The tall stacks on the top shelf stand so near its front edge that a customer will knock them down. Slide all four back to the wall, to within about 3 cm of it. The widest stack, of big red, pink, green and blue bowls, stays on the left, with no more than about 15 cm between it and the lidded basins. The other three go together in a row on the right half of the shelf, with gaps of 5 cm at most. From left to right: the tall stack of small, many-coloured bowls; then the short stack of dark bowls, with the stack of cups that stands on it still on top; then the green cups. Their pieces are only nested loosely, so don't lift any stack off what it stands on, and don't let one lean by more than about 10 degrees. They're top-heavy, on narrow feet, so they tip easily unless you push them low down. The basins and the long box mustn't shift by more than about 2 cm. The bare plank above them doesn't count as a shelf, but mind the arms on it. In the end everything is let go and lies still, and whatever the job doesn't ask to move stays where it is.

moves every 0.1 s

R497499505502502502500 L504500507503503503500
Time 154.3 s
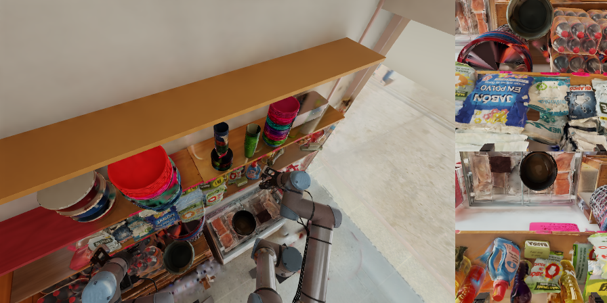C554 R555734368478588543411501454087 L393729283477586546412502453087

R494498509505505503500 L508501513505505505500
R486496520512509506488 L518502530514507509500
R479494530518513508488 L526502545521507512500
R473492539523516510478 L535503559528507514500
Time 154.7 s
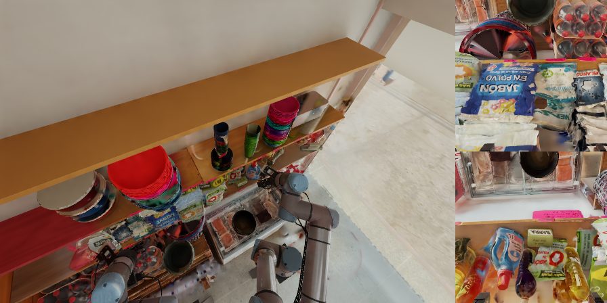C554 R552733373478583551409501460082 L396729289474580555410500457087

R468490544527518511479 L542503569534507516500
R466489547529518511481 L545503572537508516500
R465489548531519510482 L547503573538508515500
R466489546531518509482 L545502568536507513500
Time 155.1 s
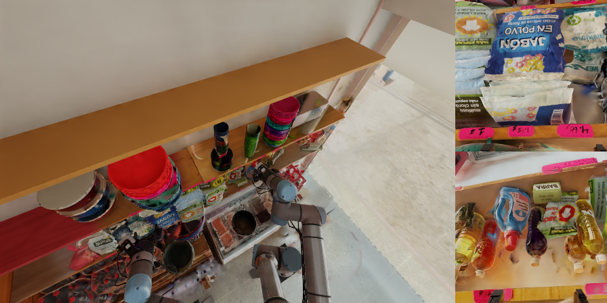C554 R545731384482567572403501474061 L407730307469556577407499463087

R466489545531518508483 L542502562534507512500
R471491537526515506488 L535503551528505509500
R476492530521512505488 L528503541523504508500
R484495519514508504500 L519503526515503505500
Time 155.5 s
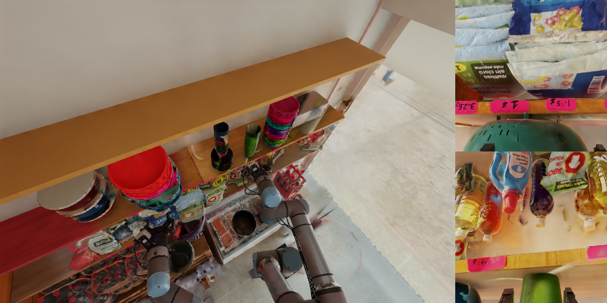C554 R538728394489548587401501487047 L416730321470532590405500468087

R490497511509505502500 L511502516509502503500
R495499506505503501500 L506502508505501502500
R497499503 L503501504
L501501502
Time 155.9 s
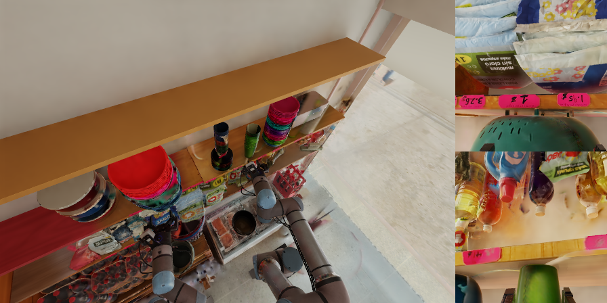C554 R536728396492543590400500491045 L418730324470526592405500469087

hold
hold
hold
hold
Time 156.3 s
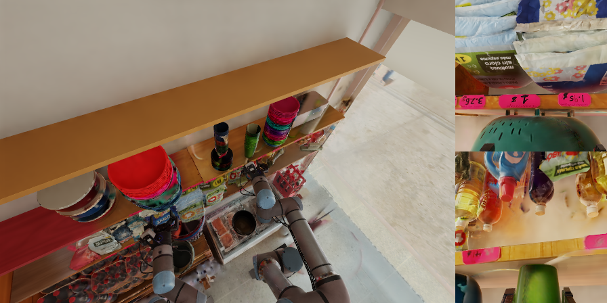C554 R536728396492542590400500491045 L418730324470526592405500469087

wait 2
R499505505498500500500 L498502507502500500500
R498511511496501500500 L497503515504500501500
R495520522494501500500 L493506529507500502500
R493528531491502500500 L491509541510500503500
R493525534492502499500 L489508544510500503500
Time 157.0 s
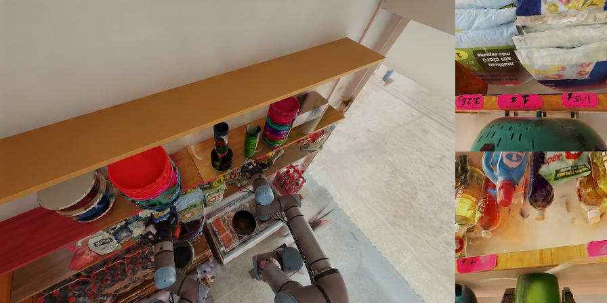C554 R535731400493545589400500492045 L417732328470522593405500469087

R493521534494501499500 L489506543509500503500
R495513532496501500500 L489504537506500502500
R496508529 L490502531504500501500
R498503528499502500500 L489501527
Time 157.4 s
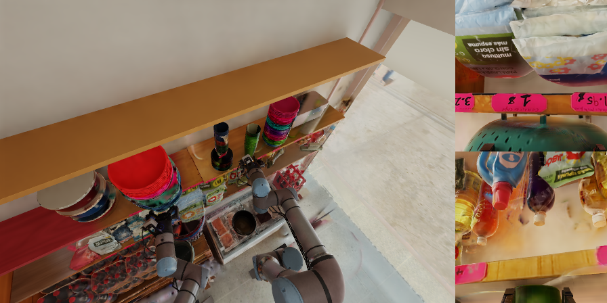C554 R534736408494550586400500493045 L414733338469515594405500469087

R499501529 L489500525
R500500533500504500500 L487499526
R500500537500504500500 L486498528
R500500541500505500500 L485498530
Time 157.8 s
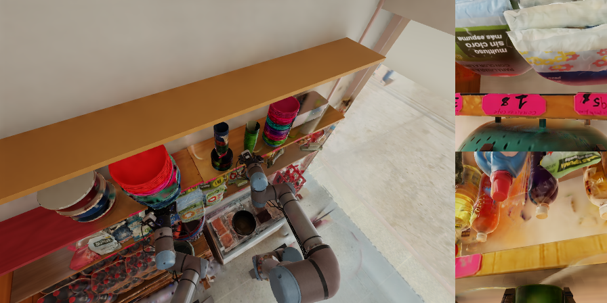C554 R533736416496550586400500495045 L411734345469515594405500469088

R500501544500506500500 L484498531
R500500546500506500500 L483498532
R500500547500506500500 L482498532
R500500547500506500500 L483498530
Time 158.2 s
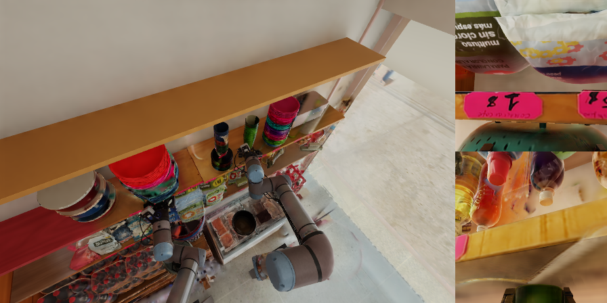C554 R533736427500551586400500500045 L407734353469515594405500469088

R500500547500506500500 L484498528
R500500547500506500500 L487498523
R500501548500506500500 L489498520
R500501548500506500500 L492497514
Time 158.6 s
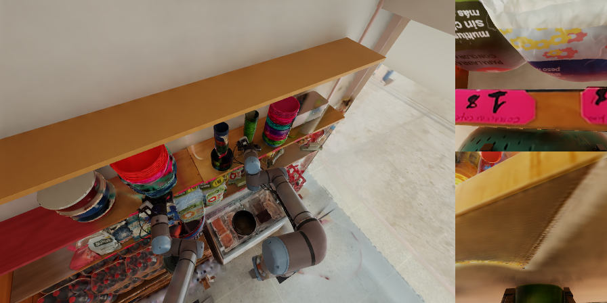C554 R534736439505550586400500505045 L404734359469515594405500469088

R501501548500506500500 L495497509
R501501547500506500500 L497498505
R501501547500507500500 L498498503
R501501545500506500500 L499498501
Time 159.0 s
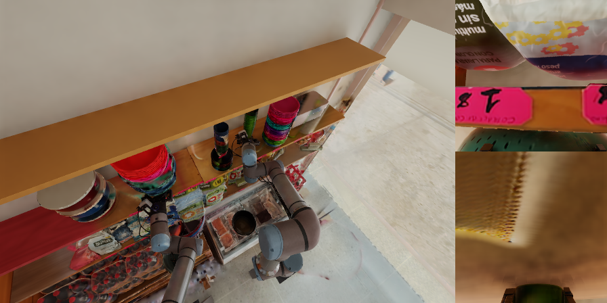C554 R534736450509550586401500510045 L403734360469515594405500469088

R501501542500506500500
R501501536500505500500
R500501531500504500500
R500501525500504500500
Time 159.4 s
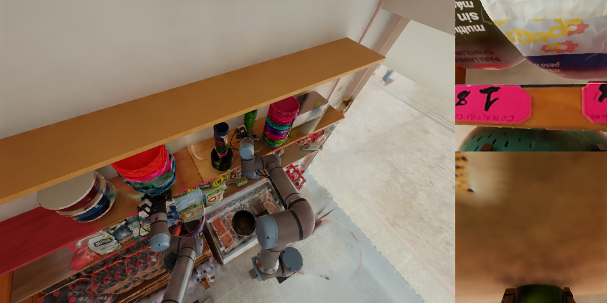C554 R534736459513550585401500515045 L403733361469514594405500469088

R500501520
R500501514
R500501509
R500501505
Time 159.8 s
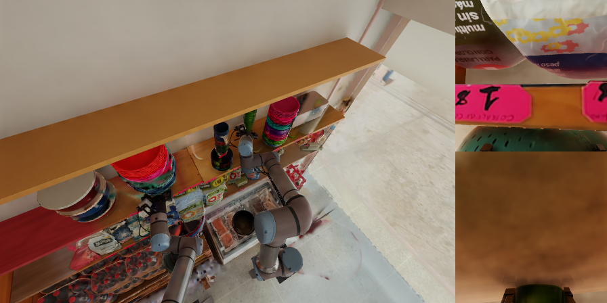C554 R534736463514550585401500517045 L403733361469514594405500469088

R500501503
hold
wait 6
R499499491500499500500 L502501494
R498498482500498500500 L505500488
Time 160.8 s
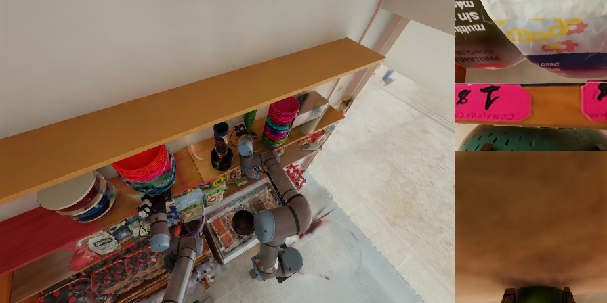C554 R534737463515551585401500517045 L403733360469514594405500469088

R497497464500496500500 L510498478
R496494449501494500500 L514497470
R501492434501491500500 L524496469499502500500
R506491423501488500500 L532495471498503500500
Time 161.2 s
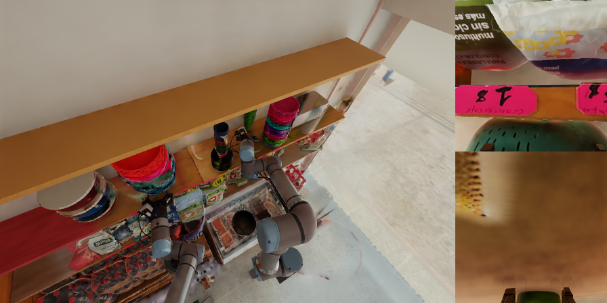C554 R534736452511550586401500512045 L407733354470515594405500469088

R519490415501484500500 L544495481496505499500
R530489410502480500500 L554495490494507498500
R543488413502476500500 L565495501492509498500
R553488418502472500500 L573494510491510498500
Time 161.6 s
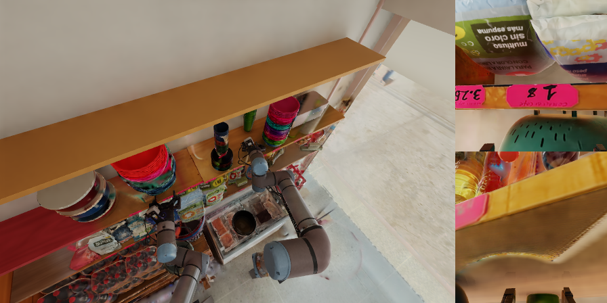C554 R540733432497550587400500497045 L419732351475519595403500475088

R560489432503470500505 L578494516491512498495
R564490445503469500505 L581492521491512498495
R568491460503468501508 L581493525491513498493
R570491472503467501508 L581493527491514498490
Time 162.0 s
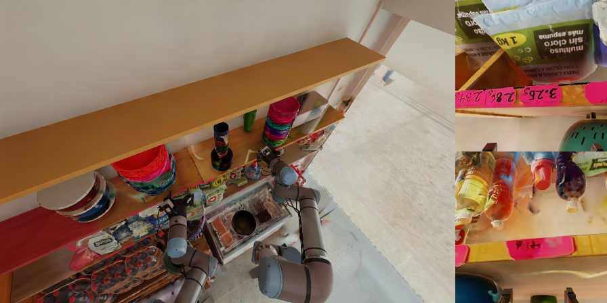C554 R556731418475550583404500471050 L438731356485527595401500485083

R569490482504468502506 L580493530491515499500
R568489489504470502505 L579494533491516499500
R563488494504473503505 L578495535491516500500
R560488497504475503500 L576495537491517500500
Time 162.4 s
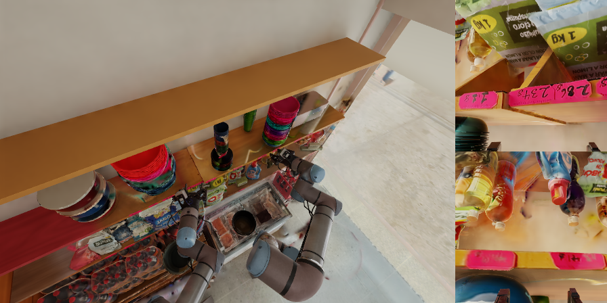C554 R572730415453548574415500447055 L457729363498534594400500497077

R555490499504477503500 L574496537491517500500
R552491500503478502500 L573496538492517500500
R549492503503477502505 L568496536492516501500
R547493505503477502505 L565496534493515501500
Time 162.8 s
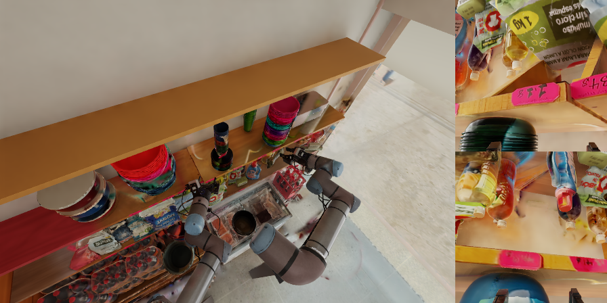C554 R585729415439546564427499431058 L474728372510541591401500511077

R544494514503473502509 L554497529494512501500
R542495522503469503509 L544497524495510501500
R532496537503466504510 L530498516497507500500
R523499549503463504510 L519499510498504500500
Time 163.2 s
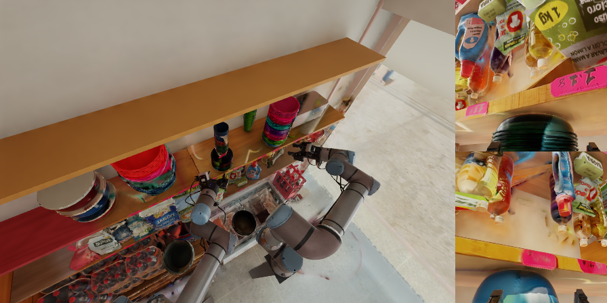C554 R595728420424544548446499416067 L485728378518545588402500520077

R511501559502462504512 L510499506
R502503565502462504511 L505500503
R497504558501468504508 L503500502
R495504549501474503507 L502500501
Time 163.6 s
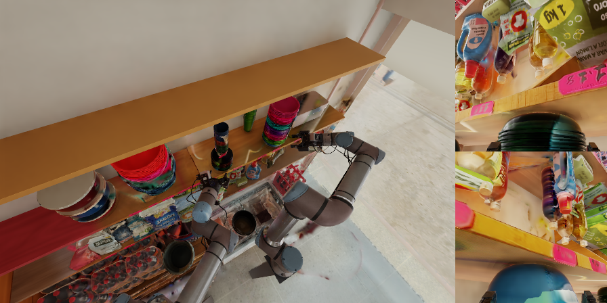C554 R597728435412541523474499403078 L487728379519546587402500521077

R495504533501482502500
R497503520501489502500
R498502511500494501500
R499501505500497501500
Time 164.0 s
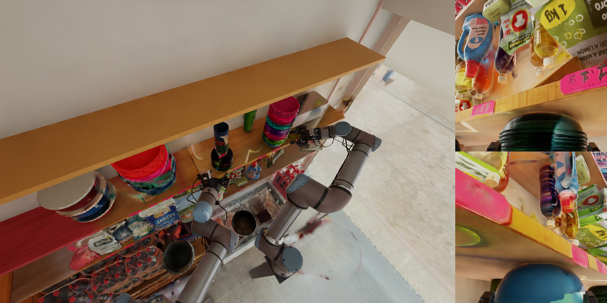C554 R596728441409539513485500401080 L487728379519546587402500521077

R499500503
hold
hold
hold
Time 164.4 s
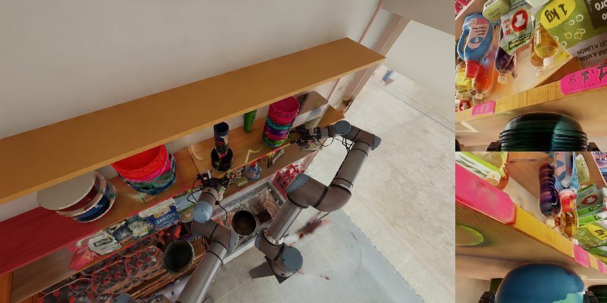C554 R596728442409539512486499401080 L487728379519546587402500521077

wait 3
L500506505499500500500
L501513510498500501500
L503522519496500501500
L505529527495500501500
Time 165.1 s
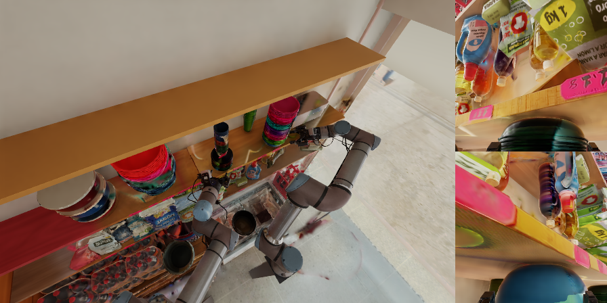C554 R596729442409539512486499401080 L488730381519547586402500521077

L506525530495500501500
L506519530497500501500
L507511528
L508506527
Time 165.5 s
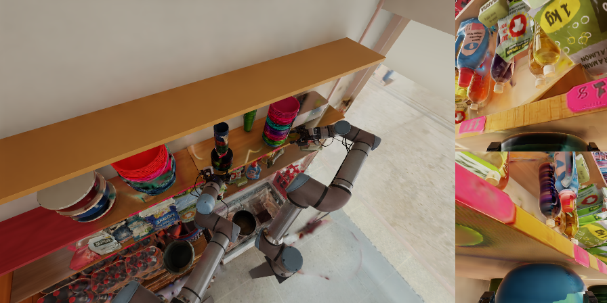C554 R596728442409539512486499401080 L489735388518550585402500521078

L510503529499499500500
L512502530
L514501534499498500500
L515501537
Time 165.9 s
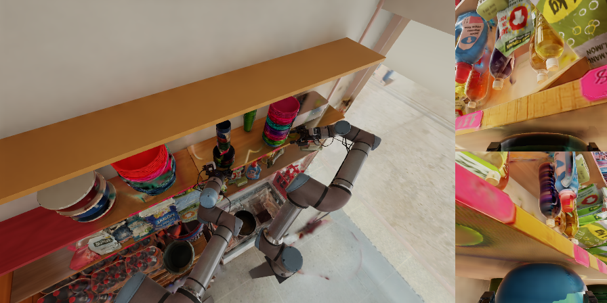C554 R596728442409539512486499401080 L492736395518550585402500520078

L517501540500497500500
L518501541
L518501542
L518500542500498500500
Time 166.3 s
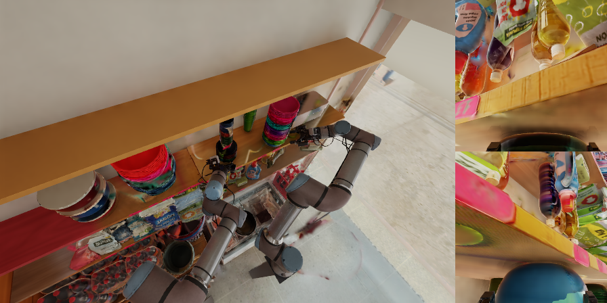C554 R596728442409539512486499401080 L496736404516550585402500519078

L518501542
L518501542500497500500
L518501543
L518501543
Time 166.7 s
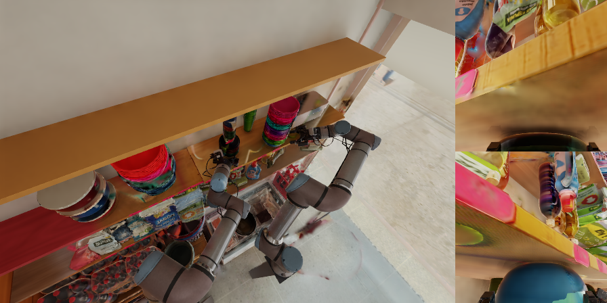C554 R596728442409539512486499401080 L500736414514550585401500517078

L518501543500497500500
L517501543
L517501543
L517501543500497500500
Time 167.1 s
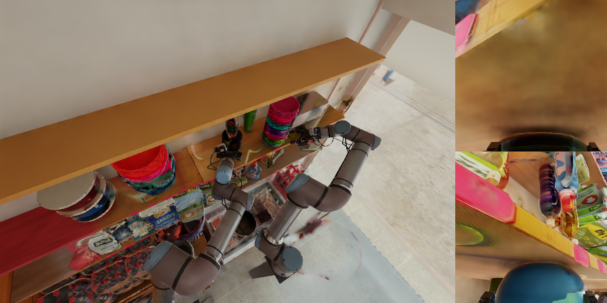C554 R596728442409539512486499401080 L505735425513550586401500515078

L516501541
L515501540
L514501535
L512501531500498500500
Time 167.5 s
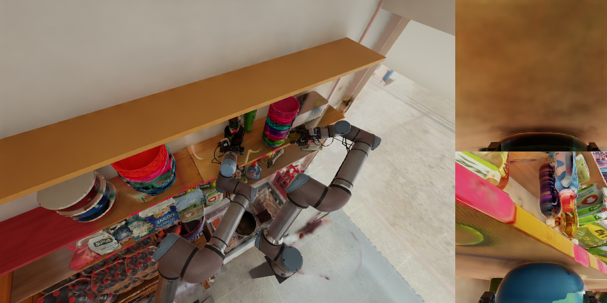C554 R596728442409539512486499401080 L508735434511550586401500513078

L509501525
L507501521
L505501514
L503502509
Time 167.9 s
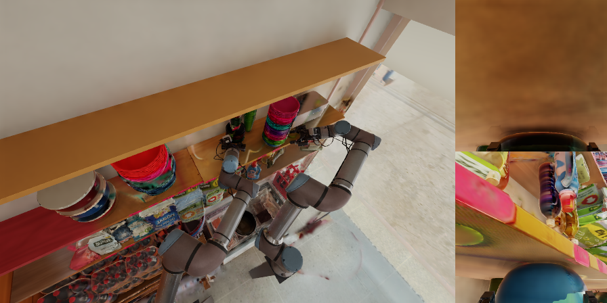C554 R596728442409539512486499401080 L510735439510550586401500512078

L502502505
L501502503
L501502502
L500502501
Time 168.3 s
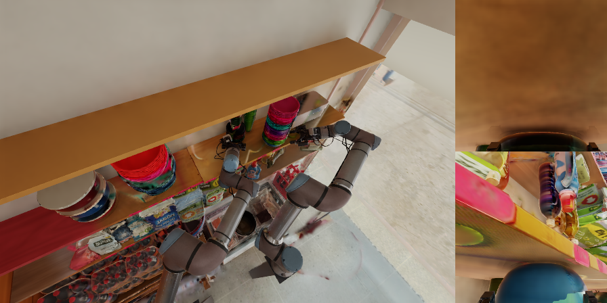C554 R596728442409539512486499401080 L510735440510550586401500512078

hold
hold
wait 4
R494506500500498497500 L499499492
R487511501500496495500 L498498485
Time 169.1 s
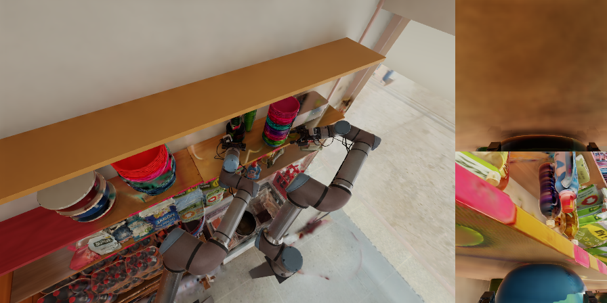C554 R596729442409539512487499401080 L510737440510550586401500512078

R475519502499492492500 L496495467
R465524502499489489500 L495488451
R463519502500490491500 L490486435501498500500
R464514501500493493500 L485483424501497500500
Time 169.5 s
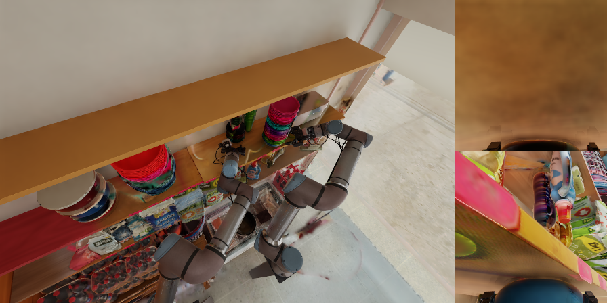C554 R589734442411546505494499400080 L509735430510550586401500511078

R468508499500495496500 L478480413502494500500
R471503497500496497500 L472477407503492499500
R472500494500494498500 L465476403504490499500
R472499492500493499500 L459475401504488499500
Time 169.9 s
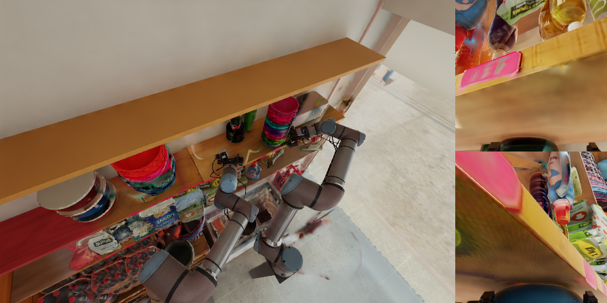C554 R582736442412548501498499400080 L503731409504549587400500505078

R470498489501490500500 L452476402504487500500
R468498487501489500500 L446478404504486500500
R465498484501488500500 L438480408504485500505
R463499482500488500500 L432483412504484500505
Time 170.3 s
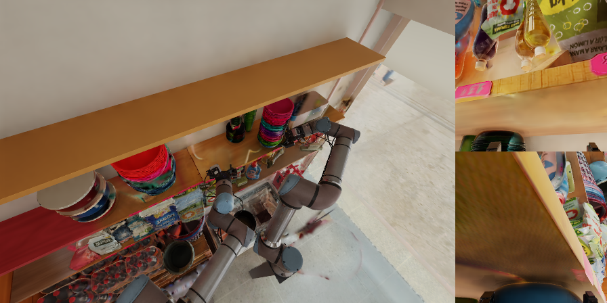C554 R574736439413548494507500400080 L490726386494546588400500494078

R461499479500489500500 L425485417504483500506
R461499477500490500500 L420488422504483501506
R460498475500492500500 L417489425504483501500
R460497474500493500500 L414490427503483501500
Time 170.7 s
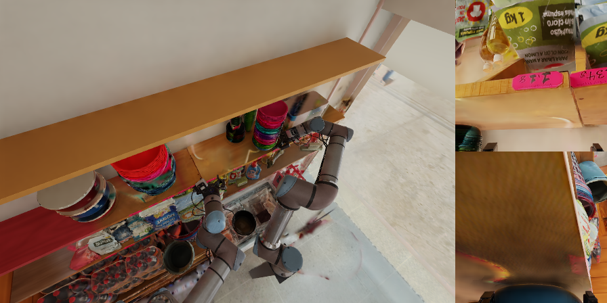C554 R565736434414548486515499401080 L472723367481544588402500479083

R460497474500494500500 L418491432503483501500
R460498474501495500500 L422492437503484501500
R461498474501496500500 L436494449502487500500
R461498474 L449495460502490500500
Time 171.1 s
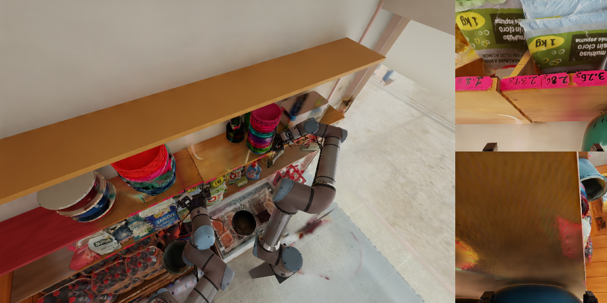C554 R556736428414548482520499402080 L453721352470542586406500467083

R461497473 L466496473501493500500
R461497473 L479497483501496500500
R460497473500503500500 L488498491
R460498474500505500500 L494499495
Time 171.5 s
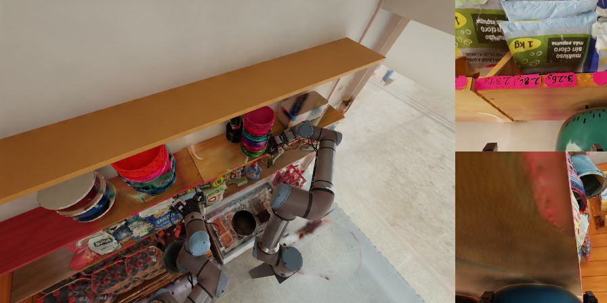C554 R547736422414548482520500402080 L447720347466541585407500463083

R461498474500509500500 L496499497
R461498475500511500500 L498499498
R461498476500515500500 L499499499
R460497476501517500500
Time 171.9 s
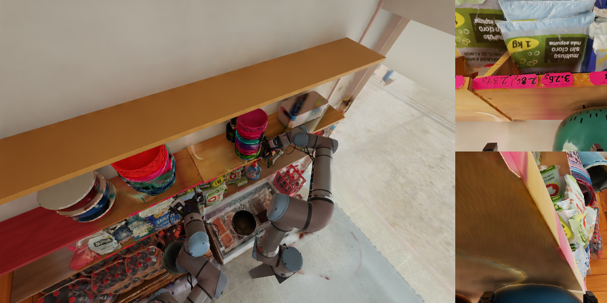C554 R538736416413549490511499401080 L446720347466541585407500463083

R460498478501520500500
R459498479501522500500
R459497481501524501500
R458497483500525501500
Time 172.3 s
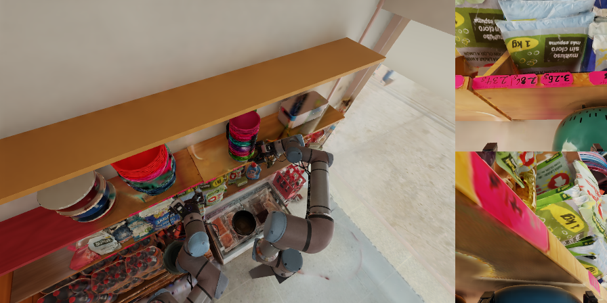C554 R528736412413549506493500400080 L446720346466541585407500463083

R458497485500524501500
R458497487500524501500
R458497490501523501500
R458496492501523501500
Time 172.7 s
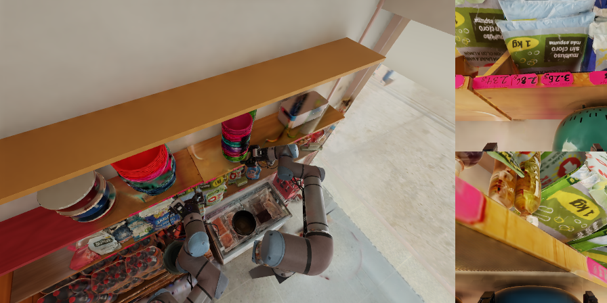C554 R520736410416550521475499403080 L446720346466541585407500463083

R457496495501523501500
R457496497501524501500
R456496499501524501500
R456496502501525501500
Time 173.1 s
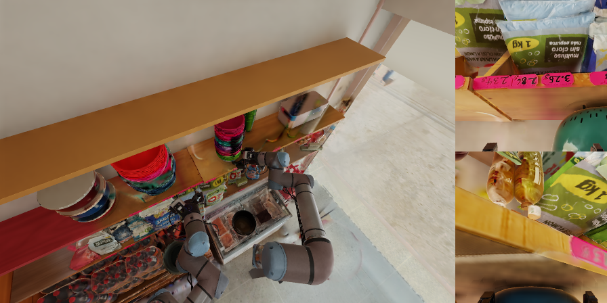C554 R508737409423550539455500411080 L447720347466541585407500463083

R457495505501525501500
R457496508501526501500
R459496511501526502500
R459497514501526502500
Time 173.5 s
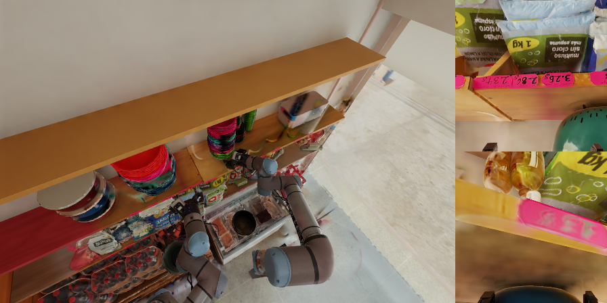C554 R498736411433550555437500422080 L447720347466541585407500463083

R462497516501523502500
R465496518501520501500
R470496518501515501500
R474496517501511501500
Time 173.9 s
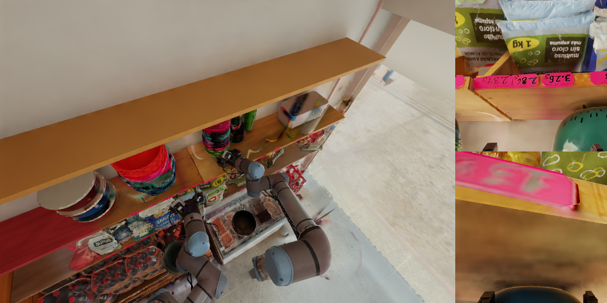C554 R490736415443549566424500434080 L447720347466541585407500463083

R479496515501508501500
R483497513501506500500
R488497509500504500500
R493497506
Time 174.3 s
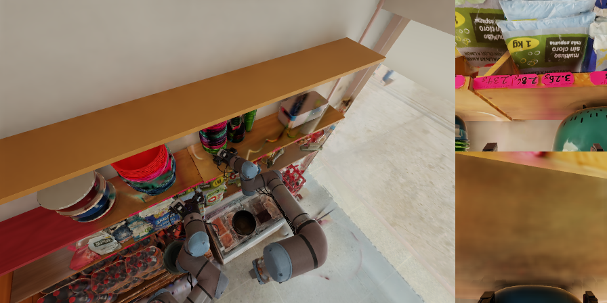C554 R486736418447549569421500439080 L447720347466541585407500463083

R496497503
R498498501
R499498501
R499498500
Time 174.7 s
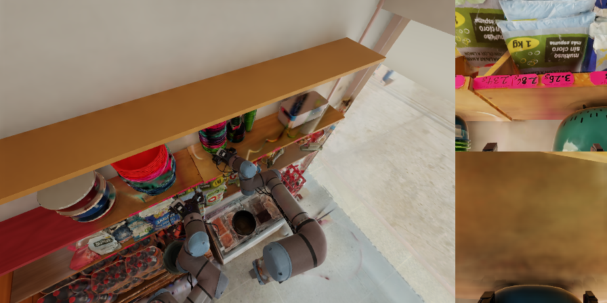C554 R485736419447549569420500440080 L447720347466541585407500463083

R499498500
R499498500
R499498500
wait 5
R505499493
R510498487
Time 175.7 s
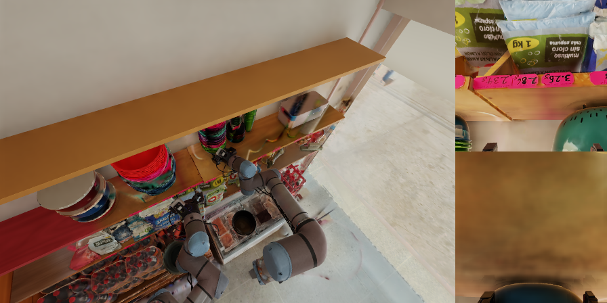C554 R485735419447549569420500440080 L447720347466541585407500463083

R523495474
R534493464501501500500
R549487459501503501500
R561482457502505502500
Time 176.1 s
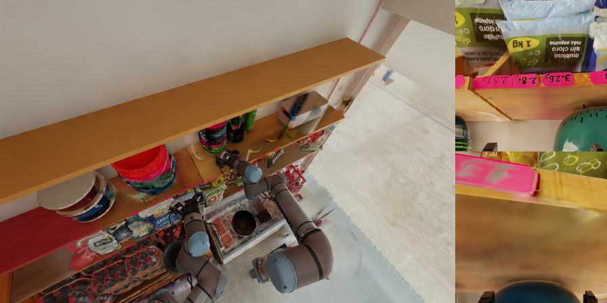C554 R492733411447548570420500440080 L447720347466541585407500463083

R573475460503507502500
R581470464504510503500
R583468468504511503506
R583467471504511503506
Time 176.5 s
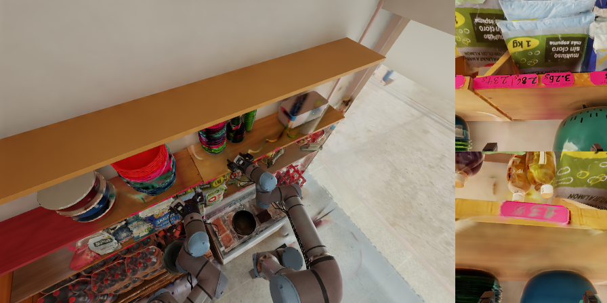C554 R510725402451544575416500446080 L447720347466541585407500463083

R569473476504510502507
R556479481503508502507
R537487487502505501500
R523493492501503501500
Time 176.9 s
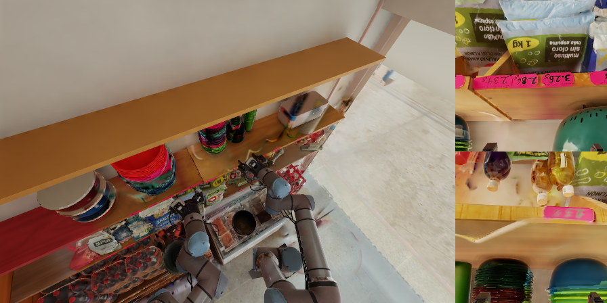C554 R525719398456541580412500452087 L447720347466541585407500463083

R513498496
R507501498
R503502499
R502503499
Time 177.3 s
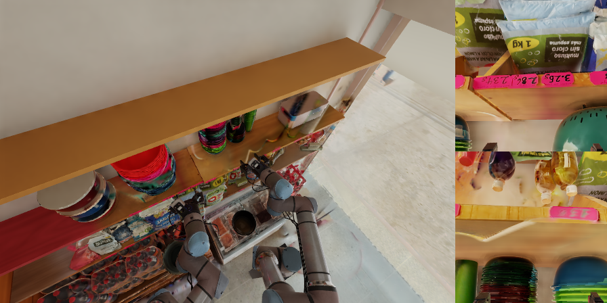C554 R527718397457540581412500453087 L447720347466541585407500463083

R501502499
R501502500
hold
hold
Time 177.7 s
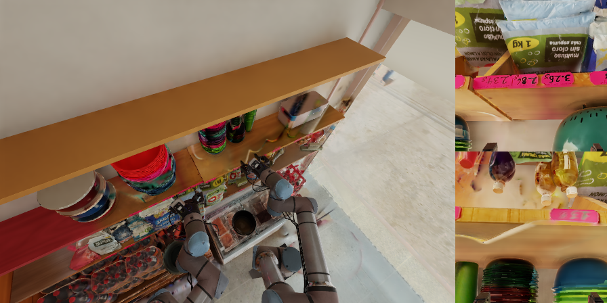C554 R527718397457541581412500453087 L447720347466541585407500463083

hold
hold
hold
hold
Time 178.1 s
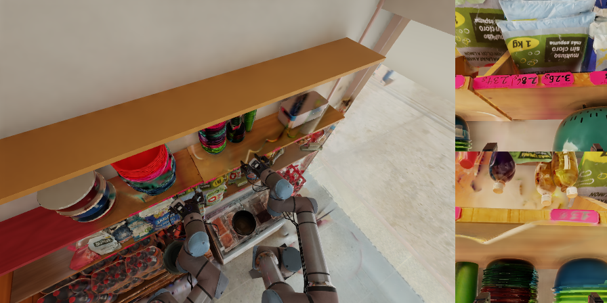C554 R527719397457541580412500453087 L447720347466541585407500463083

hold
hold
hold
hold
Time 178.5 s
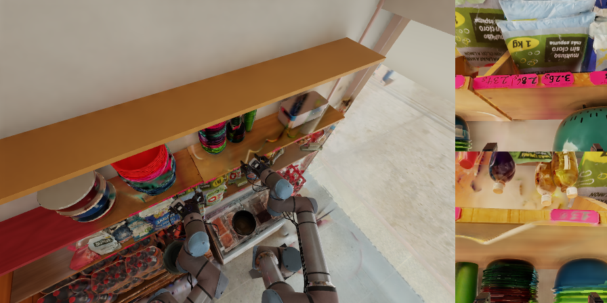C554 R527719397457541580412500453087 L447720347466541585407500463083

hold
hold
hold
hold
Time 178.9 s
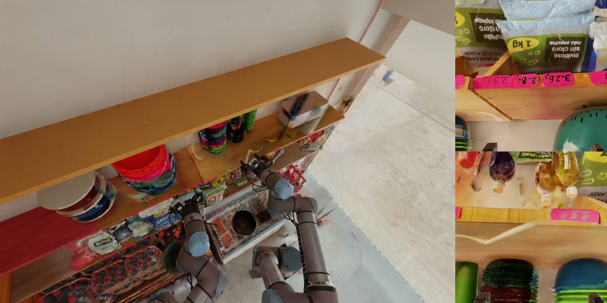C554 R527718397457541580412500453087 L447720347466541585407500463083

done
